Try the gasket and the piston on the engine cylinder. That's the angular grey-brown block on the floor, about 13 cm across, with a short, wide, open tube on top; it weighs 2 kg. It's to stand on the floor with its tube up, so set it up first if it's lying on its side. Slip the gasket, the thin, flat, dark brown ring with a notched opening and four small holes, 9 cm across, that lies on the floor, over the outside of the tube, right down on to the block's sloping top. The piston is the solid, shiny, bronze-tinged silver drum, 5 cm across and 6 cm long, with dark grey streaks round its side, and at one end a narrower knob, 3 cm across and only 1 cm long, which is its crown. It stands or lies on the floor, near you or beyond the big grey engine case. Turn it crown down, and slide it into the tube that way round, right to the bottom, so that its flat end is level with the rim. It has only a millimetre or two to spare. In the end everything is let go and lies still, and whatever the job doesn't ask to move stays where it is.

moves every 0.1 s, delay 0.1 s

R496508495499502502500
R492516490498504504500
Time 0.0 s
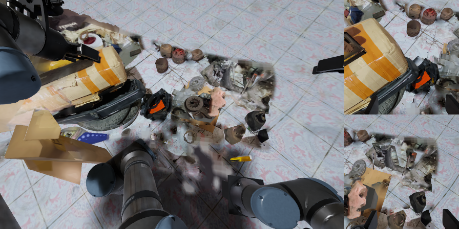C567 R604584314509586550599499484087 L424587339507588546599499486088

R482533482495508508500
R474548476492512512500
R464565472490516515500
R457577470487520517500
R451585471486522518500
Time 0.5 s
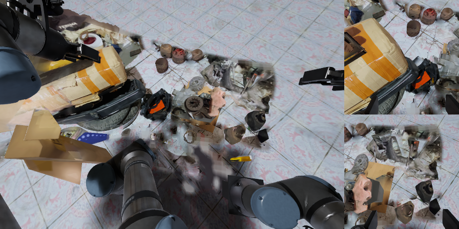C567 R599595309505590544596507475087 L424587339507588546599499486088

R448590472485524518500
R446592474485524517500
R446594476485525516500
R445594479485525514500
R444595481485525513500
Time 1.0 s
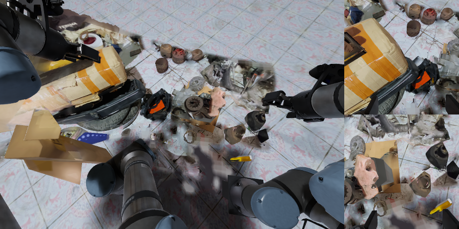C567 R583622301497595530585518450087 L424587339507588546599499486088

R444595482485525512500
R444595484485525510500
R444595485485525509500
R444595486485525507500
R443595487486526506500
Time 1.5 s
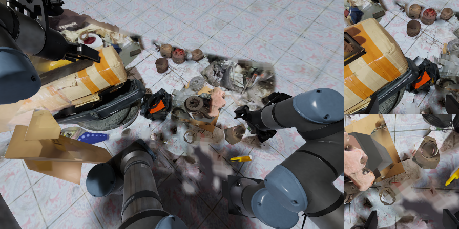C567 R566650296491598516566518427087 L424587339507588546599499486088

R443596488486526505500
R444596490487526503500
R444596491488526502500
R444595492489527501500
R444595493490527499500
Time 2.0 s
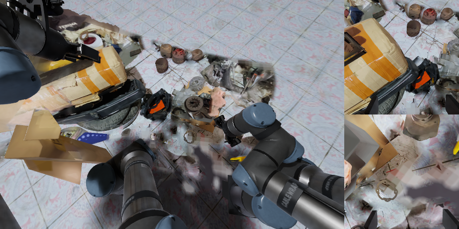C567 R549679294489599505543510410087 L424587339507588546599499486088

R444595495492528498500
R444595497493528497500
R444596500494529496500
R444596503495530494500
R447590507497529493500
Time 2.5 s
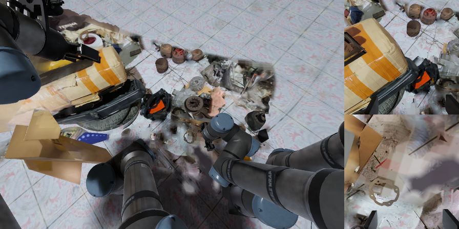C567 R531707293491600500515501401087 L424587339507588546599499486088

R450585509499528493500
R459570511500524493500
R467556512501520494500
R478538509501514496500
R486523506501509497500
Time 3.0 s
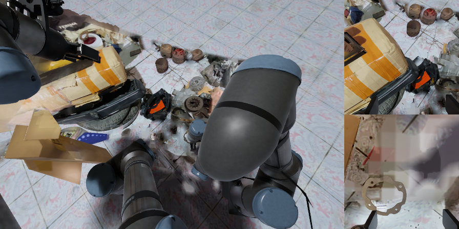C567 R518730296498600499488499401087 L424587339507588546599499486088

R492513504500505499500
R496506502
R498503501
R499502500
hold
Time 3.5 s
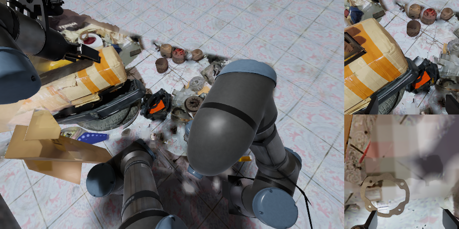C567 R515735297500600500482500402087 L424587339507588546599499486088

hold
hold
hold
hold
R500508500500499500460
R500517500500499500460
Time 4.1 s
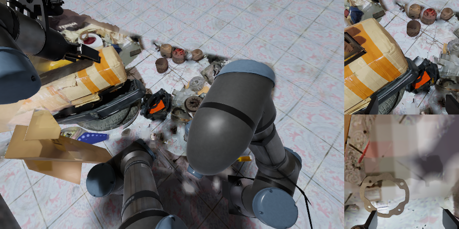C567 R515735297500600500482500402087 L424587339507588546599499486088

R500532500500500499460
R499544499
R499544499501500500460
R499541499501500500467
R500532499501500500481
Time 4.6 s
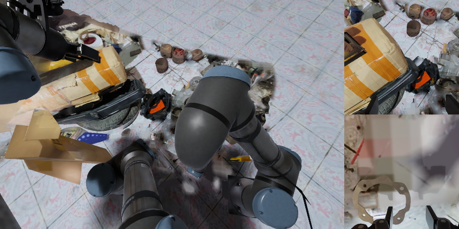C567 R515744297500600500482500402048 L424587339507588546599499486088

R500525500500500500482
R500517500500500500487
R500510500
R500506500
R500503500
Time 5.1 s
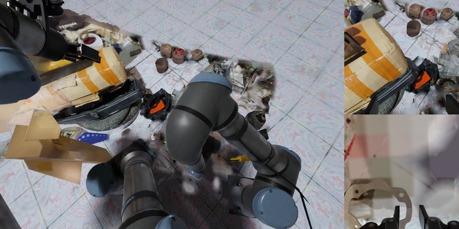C567 R515751297500600500482500402030 L424587339507588546599499486088

R500501500500500500470
R499500500500500500470
R500500500500500500470
hold
R500500500500500500479
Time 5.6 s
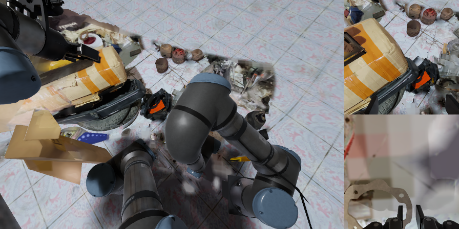C567 R515752297500600500482500402013 L424587339507588546599499486088

R500500500500500500494
R500500500500500500494
R500500500500500500494
R500492500
R500484500
R505473495
R510464490
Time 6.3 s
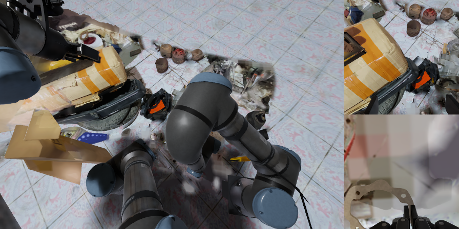C567 R515751297500600500482500402006 L424587339507588546599499486088

R526453486499507501494
R539444484498513503494
R555439486497521505494
R568437489496526506494
R577439493494528507494
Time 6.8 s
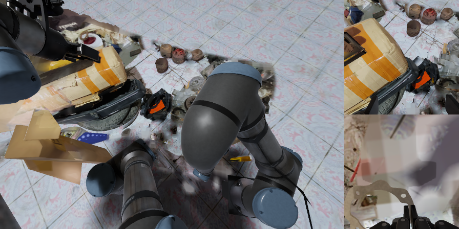C567 R523736294498600499473498404006 L424587339507588546599499486088

R583441496493529508494
R588445500492528508494
R590448502492527508494
R593452506490524508494
R594456508490522508494
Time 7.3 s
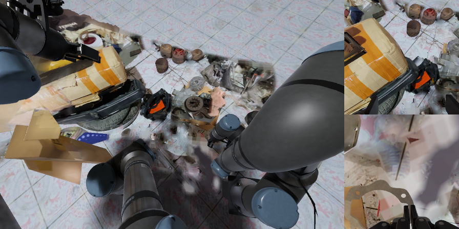C567 R548719293489599493447488416006 L424587339507588546599499486088

R596462512488520507494
R597466517487517507494
R590479522488514505494
R583490526489511504494
R564502526492507503494
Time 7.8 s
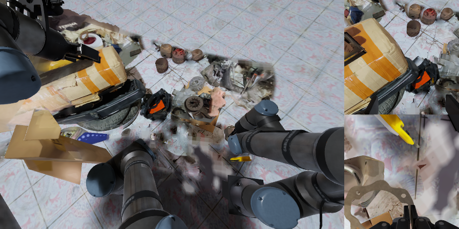C567 R576709298480597484433475431006 L424587339507588546599499486088

R546511524495504502494
R529512517497502501494
R516510511
R509506506
R504503503
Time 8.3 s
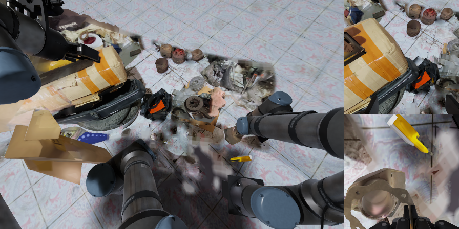C567 R590711304477595479430469435006 L424587339507588546599499486088

R502501501
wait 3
R500508500498500500494
R500516500497499500494
R499520498
R497521497
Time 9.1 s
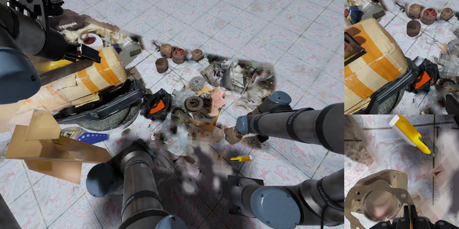C567 R591713305478595478430469436006 L424587339507588546599499486088

R497520496
R496518497
R496513497
R497508498
R498505498
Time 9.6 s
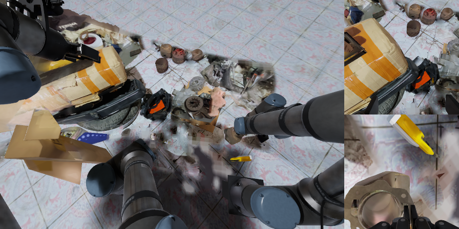C567 R590718304478595477431468436006 L424587339507588546599499486088

R498502499
R498501499500500500520
R498500499500500500520
R499500499500500500520
R499500499500500500520
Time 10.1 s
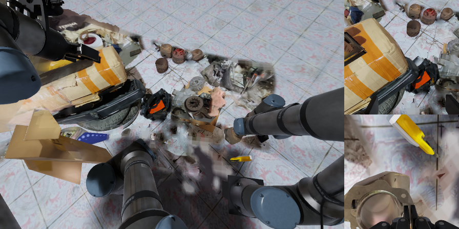C567 R590719304478595477431468436008 L424587339507588546599499486088

R500500500500500500516
hold
hold
hold
R500491500 L502510498499502501500
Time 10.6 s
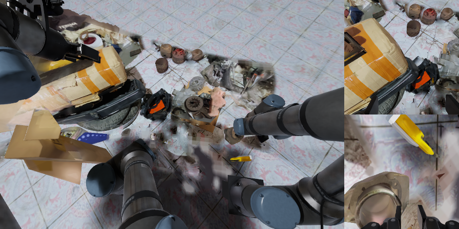C567 R590719303478595476431468436026 L424587339507588546599499486088

R500482500 L505519496498503503500
R497477501501497497500 L510540490496508507500
R494474501502493494500 L515557486494512510500
R490467501503484488500 L520575481491517514500
R487460501503476483500 L524588477489521517500
R487447502504468478500 L527597475487524520500
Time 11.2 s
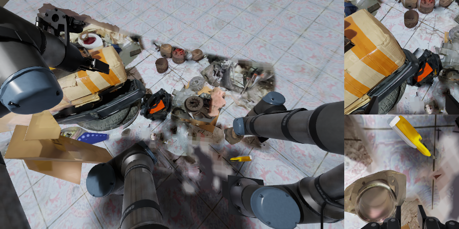C567 R588713304484596476433472431026 L427600336504591541597506477088

R488437502504462476500 L529601473486526521500
R491427503503458475500 L530603472485528523500
R493421504502455475500 L530604471485529524500
R497415505501453477505 L530604470485530524500
R499410506500452478505 L531604470484530525500
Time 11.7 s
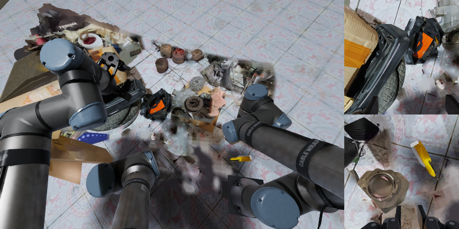C567 R585694304516596479460487409026 L436630329493596528584520450088

R501406507499451481512 L531604470484531525500
R503403507499450483512 L531604470484532526500
R505400508498449485516 L530604470484533526500
R507397508498449487514 L530604470484533526500
R510395508498448490518 L529603470483533527500
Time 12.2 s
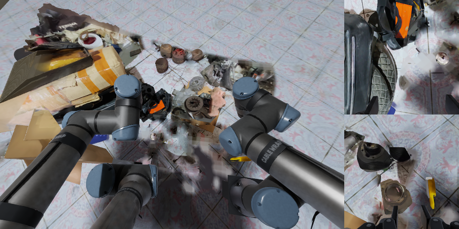C567 R585666306542591494508490401036 L445662320475595516557528423088

R512393508498448492514 L529603470483534527500
R515392509498447495518 L528604470483534527500
R517391509499447497515 L527604471483535527500
R520390509500447499519 L525605472483535528500
R523390509502448501515 L523606473483536528500
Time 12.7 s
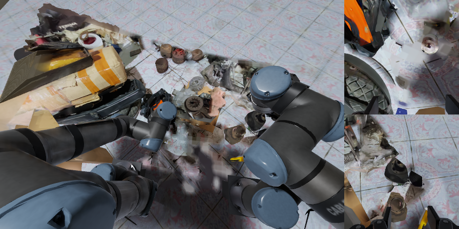C567 R588634309545587517558486420054 L454693312454588512518523404088

R528390509504449504520 L519601476484534527500
R532391509506450506516 L514597479485533526500
R534398509507455507520 L507580484488528522500
R536404509508459508516 L502565489490523518500
R533421508508467507516 L500544493493516512500
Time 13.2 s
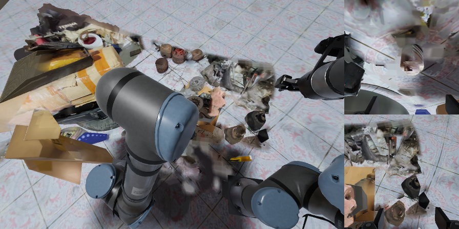C567 R596603312526589539591492459074 L460722306437575518480507402088

R530436507508474505512 L499527496496510507500
R521458505506483503508 L499514498498505504500
R514474503504490502500 L499507499499502502500
R508486502502495501500 L500503500
R504493501
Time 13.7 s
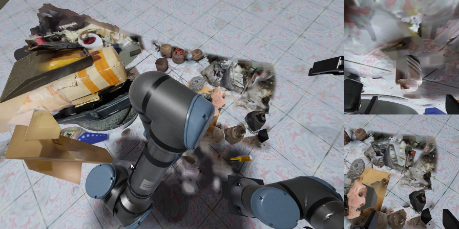C567 R604586314510587549598499483087 L459731304433571521470500405088

R502496501
R501498501
hold
hold
hold
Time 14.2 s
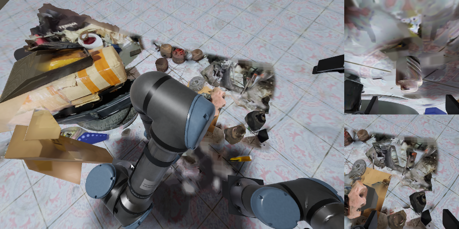C567 R604584314508587549599499484087 L459731304432571521470500405088

hold
L496506501500500500484
L493512503500500500484
L486525505500500500480
L479535506500500500480
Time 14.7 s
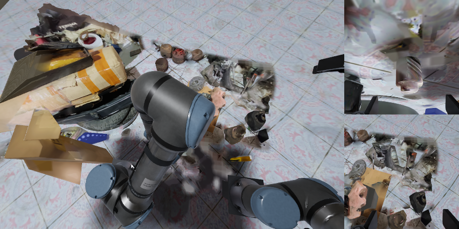C567 R604584314508587549599499484087 L459732305432571521470500405084

L476538507500500500488
L474537508
L475532507
L477527507
L483518505
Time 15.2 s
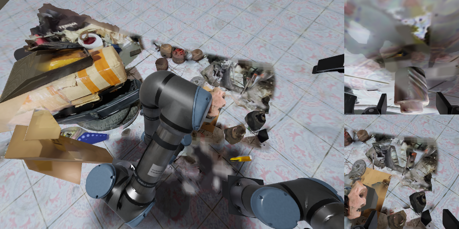C567 R604584314509587549599499484087 L452743307433571521470500405068

L489512503
L494506501500500500460
L497503501500500500460
L498502500500500500460
hold
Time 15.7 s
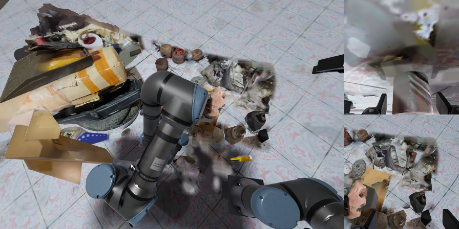C567 R604584314509587549599499484087 L449746308433571521470500405064

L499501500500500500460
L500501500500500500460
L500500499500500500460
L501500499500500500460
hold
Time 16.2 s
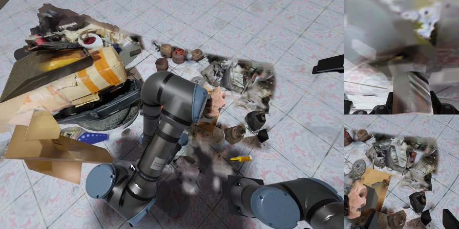C567 R604584314509587549599499484087 L449746308432570522470500405050

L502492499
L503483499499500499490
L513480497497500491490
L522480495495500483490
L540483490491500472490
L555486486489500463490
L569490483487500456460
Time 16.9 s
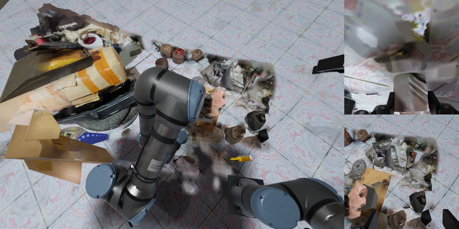C567 R604584314509587549599499484087 L453742307441579518470500405045

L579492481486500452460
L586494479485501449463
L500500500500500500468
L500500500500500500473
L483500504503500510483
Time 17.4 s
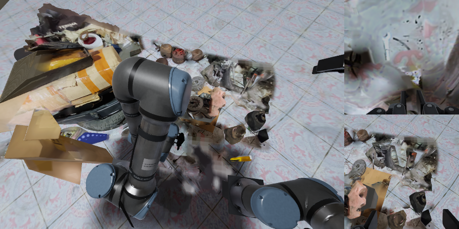C567 R604584314509587549599499484087 L472741301479597506470500405010

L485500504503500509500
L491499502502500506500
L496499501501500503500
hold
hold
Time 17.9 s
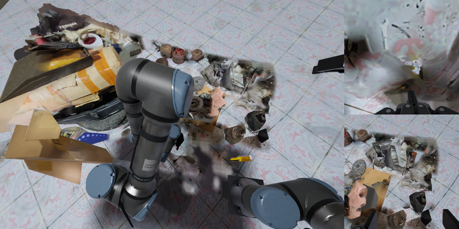C567 R604584314509587549599499484087 L468741303471595509470500405000

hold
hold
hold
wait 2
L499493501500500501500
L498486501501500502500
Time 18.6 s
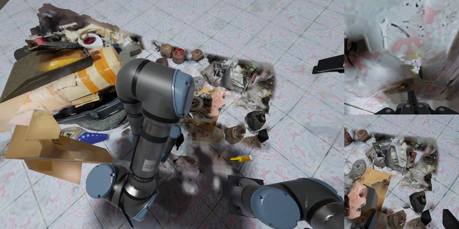C567 R604584314509587549599499484087 L468741303470595509470500405000

L493478502504500512540
L487471502507500521540
L481472503510501530540
L478474505512501535540
L477479505511501533540
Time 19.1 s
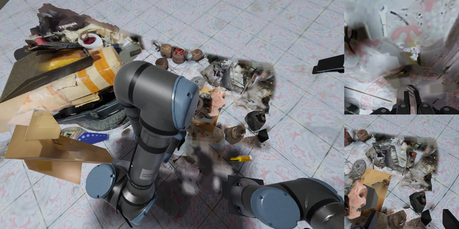C567 R604584314509587549599499484087 L465735303456589513471499404017

L477484506510501530540
L483490505507501521540
L488495503504501514540
L493498501502501508540
L496499500501501504530
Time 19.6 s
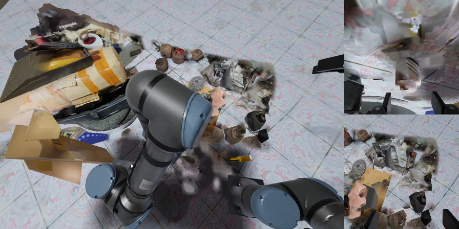C567 R604584314509587549599499484087 L460730304434573521470500405065

L498500500501500502515
L499500499500500501508
L499501499500500500505
hold
hold
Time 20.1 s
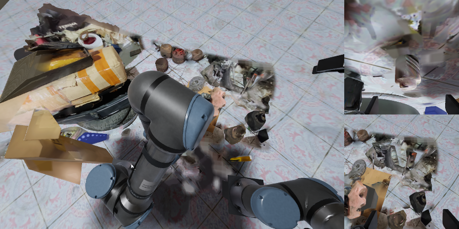C567 R604584314509587549599499484087 L459730305433571522470500405088

hold
hold
hold
hold
hold
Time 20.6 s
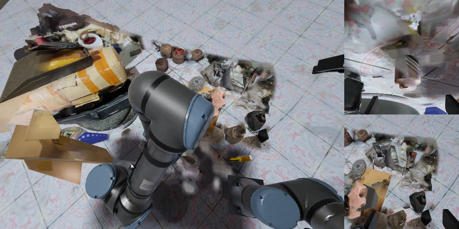C567 R604584314509587549599499484087 L459730304433571522469500405088

hold
L496507502500500500486
L492514504500500500486
L483528507500500501481
L476539510500500501481
L472543512500500501487
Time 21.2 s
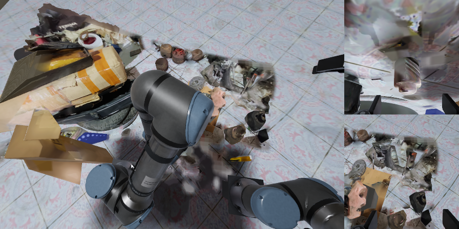C567 R604584314509587549599499484087 L457733305433571521469500405077

L470543512500500500495
L472537510
L474531509
L481521506
L488513504
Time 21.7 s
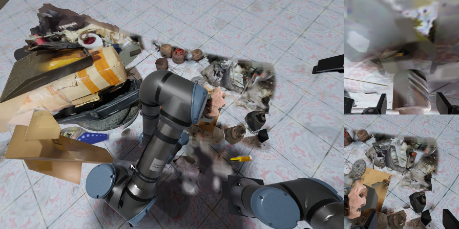C567 R604584314509587549599499484087 L449745308433571521470500405069

L493507502501500501460
L497504502501500501460
L498502501501500501460
hold
L500500501500500500460
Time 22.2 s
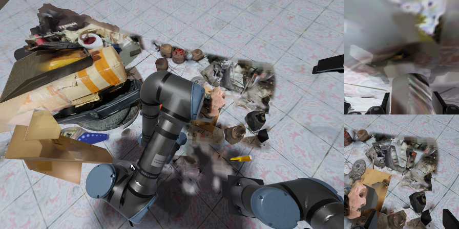C567 R604584314509587549599499484087 L446748309433571521470500405055

L500500500500500500460
L501500500500500500460
L501500500500500500460
L501492500
L501484500
L506478498498500496490
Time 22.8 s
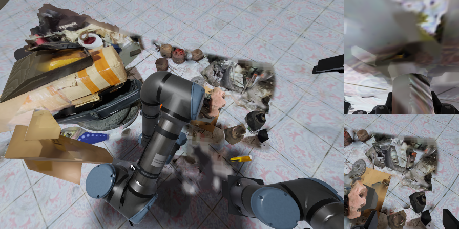C567 R604584314509587549599499484087 L446747309432570522470500405051

L511474497497500492490
L528477493494500481490
L542481489491500472490
L559486484489500463490
L572489481487500457490
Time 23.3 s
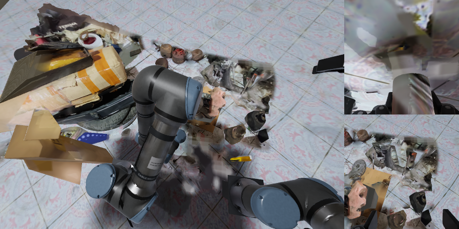C567 R604584314509587549599499484087 L452741308442579518470500405051

L581492479486500454490
L587494478485500452490
L590496477485500451490
L591497477485500450490
L592498477485500450490
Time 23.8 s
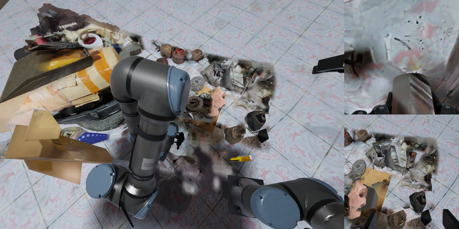C567 R604584314509587549599499484087 L475740301485599504470499404051

L592498477485500450490
L591500476485501450490
L590501476485501450490
L586503479486501451490
L581504480486500453490
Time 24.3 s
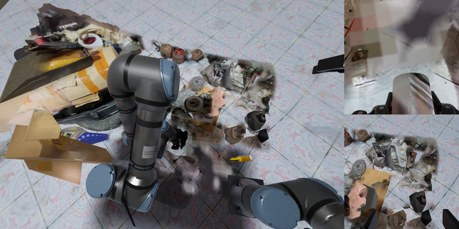C567 R604584314509587549599499484087 L503741294536592488470499405051

L564509484489500464490
L548514488492500474490
L530518493496500485490
L518521496498500492490
L510517497499500496490
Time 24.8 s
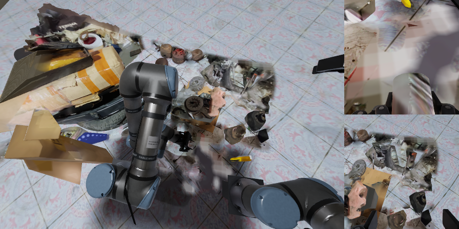C567 R604584314509587549599499484087 L521745290565573479470500405051

L505511498
L503506499
L502502499
hold
hold
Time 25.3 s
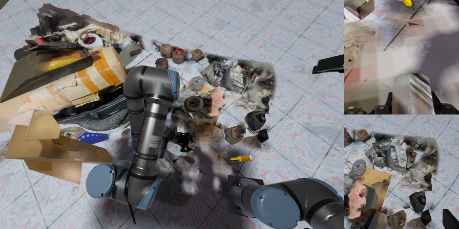C567 R604584314509587549599499484087 L523749289567571479470500405051

hold
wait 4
L499500500500500500520
L499500500500500500520
L499500500500500500520
L500500500500500500520
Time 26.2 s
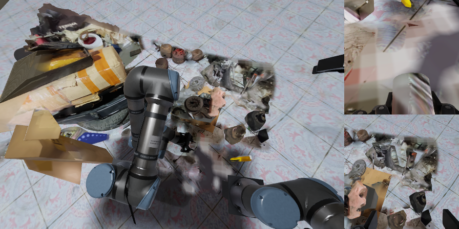C567 R604584314509587549599499484087 L523749289567571479470500405051

L501500500503500508520
L501501500505500516505
L502502500509500527500
L503502500511500535500
L503501500514500541500
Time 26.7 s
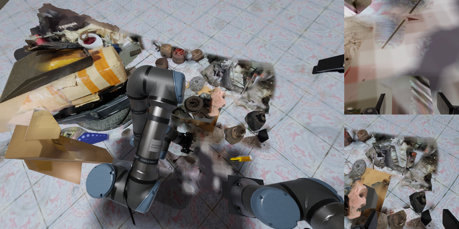C567 R604584314509587549599499484087 L523749289558579481469499405070

L504500501515500545500
L505498501516500546500
L505497501517500547500
L505496501517500547500
L505495501517500547500
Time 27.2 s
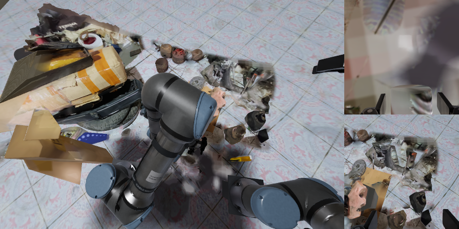C567 R604584314509587549599499484087 L523751288516599493469498405070

L505494501517500546500
L506493501517501545500
L506493501515501540500
L505493500513501535500
L504495500510501525500
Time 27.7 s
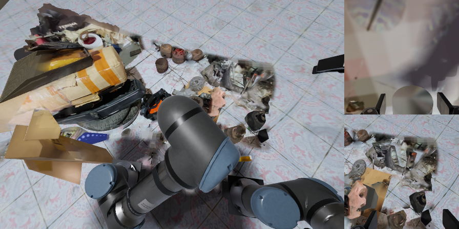C567 R604584314509587549599499484087 L524750288469595508470499405070

L502497500506501516500
L502499500504501509460
L501500500502500505460
L501501500501500502460
hold
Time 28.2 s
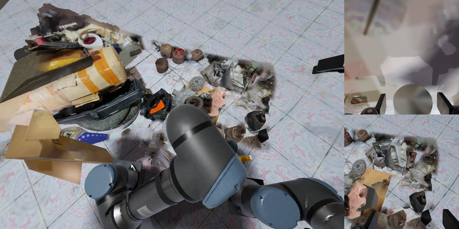C567 R604584314509587549599499484087 L525749288453587515470500405066

L500501500500500500460
L500501500500500500460
L500501499500500500460
L500501499500500500460
L500491499
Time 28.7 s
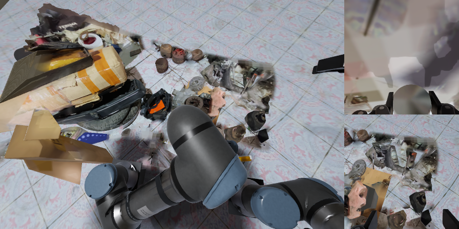C567 R604584314509587549599499484087 L525749288452586515470500405050

L500482498
L508465497501498496490
L516450496503496492490
L530442499507490482490
L541438502510485472490
L551440506513481464490
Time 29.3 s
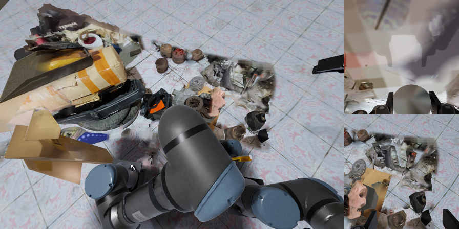C567 R604584314509587549599499484087 L528739288457589516473504404050

L558442509514479459490
L563445513514478456490
L566448516514478455490
L569451518514479454490
L571453520514479453490
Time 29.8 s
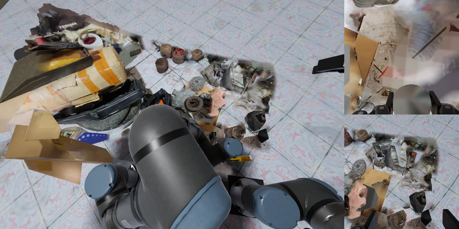C567 R604584314509587549599499484087 L546722291491597524500524403050

L573455521513480453490
L574456522512480452490
L575461523511481452490
L576463524510481452490
L578467527509481451490
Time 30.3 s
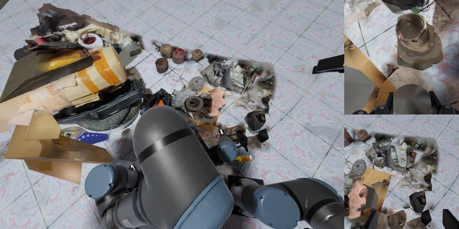C567 R604584314509587549599499484087 L568710297530587540535529411050

L578471528507481451490
L572480530505482453490
L566489530504483456490
L551500526502487465490
L537509523501491474490
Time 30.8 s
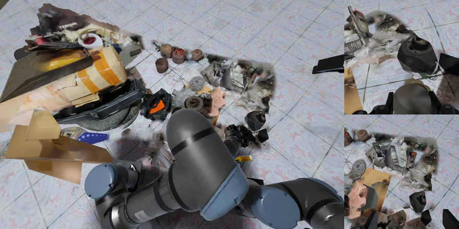C567 R604584314509587549599499484087 L591703306557562554562511422050

L522510516501495484490
L512508510501497491490
L506504506501499495490
L502501504
L500499502
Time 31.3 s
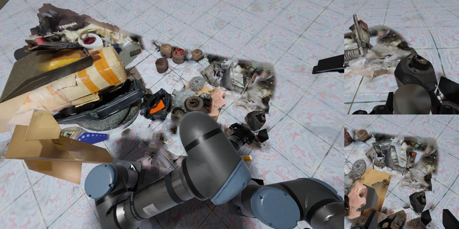C567 R604584314509587549599499484087 L599706310564551558567501426050

L500499502
L500498501
L500499501
hold
hold
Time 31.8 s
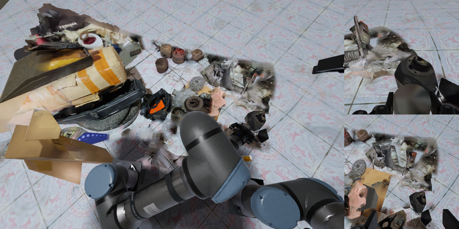C567 R604584314509587549599499484087 L599706311564549559567500426050

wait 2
L498509499
L497517498
L498523498
L499526499
L499527500
L500527500
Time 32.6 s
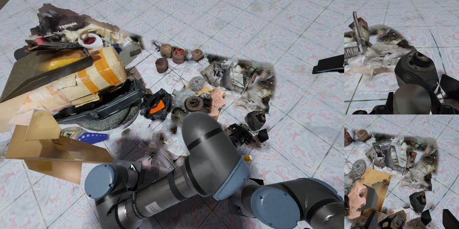C567 R604584314509587549599499484087 L598710311564550558567500426050

L500526500
L500525500
L500519500
L500512500
L500507500
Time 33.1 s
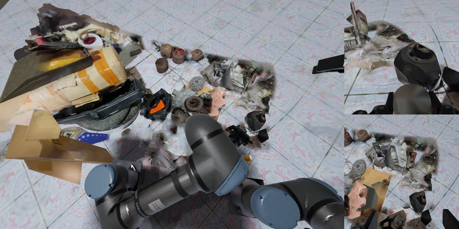C567 R604584314509587549599499484087 L598718311564550558567500426050

L500503500
hold
hold
hold
hold
L500500500499500500526
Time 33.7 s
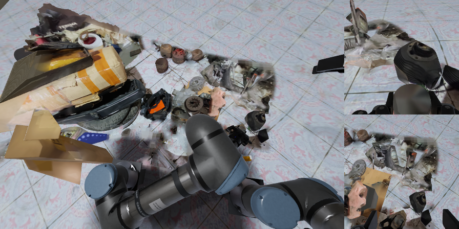C567 R604584314509587549599499484087 L598719311564550558567500426050

L500500500499500500526
L500500500499500500526
L500500500500500500526
L500492500500500500526
L501484500500500500510
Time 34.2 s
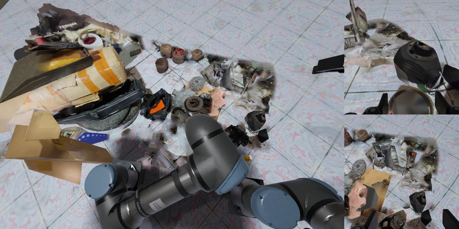C567 R604584314509587549599499484087 L598719311564550558567500426071

L497470496500500500505
L493458493500500500506
L486452487500500500510
L481448482500500500510
L482454482500500500510
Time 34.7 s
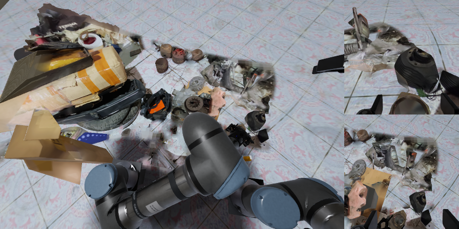C567 R604584314509587549599499484087 L597710309564550558567500426080

L483461484500500500507
L488473489
L493483493
L496491496
L498495498
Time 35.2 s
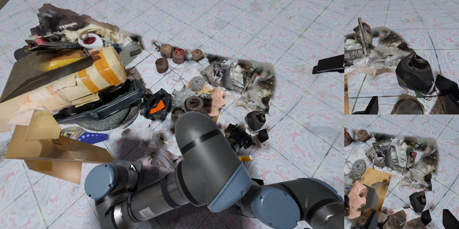C567 R604584314509587549599499484087 L592700305564550558567499426088

L499498498
L500499499
hold
hold
hold
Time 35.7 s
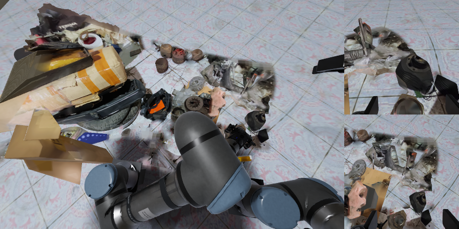C567 R604584314509587549599499484087 L592699305564550558567500426088

hold
hold
hold
hold
hold
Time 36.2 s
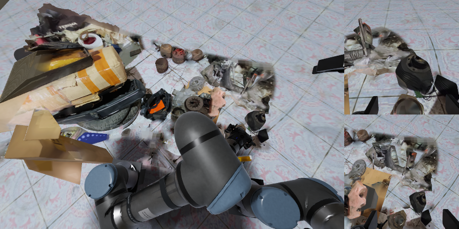C567 R604584314509587549599499484087 L592699305564550558567500426088

hold
hold
hold
hold
hold
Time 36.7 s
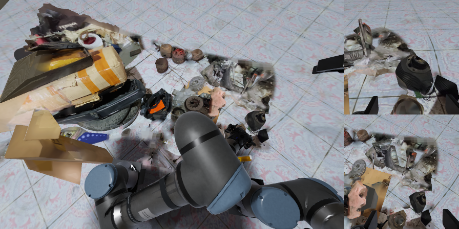C567 R604584314509587549599499484087 L592699305564550558567500426088

done
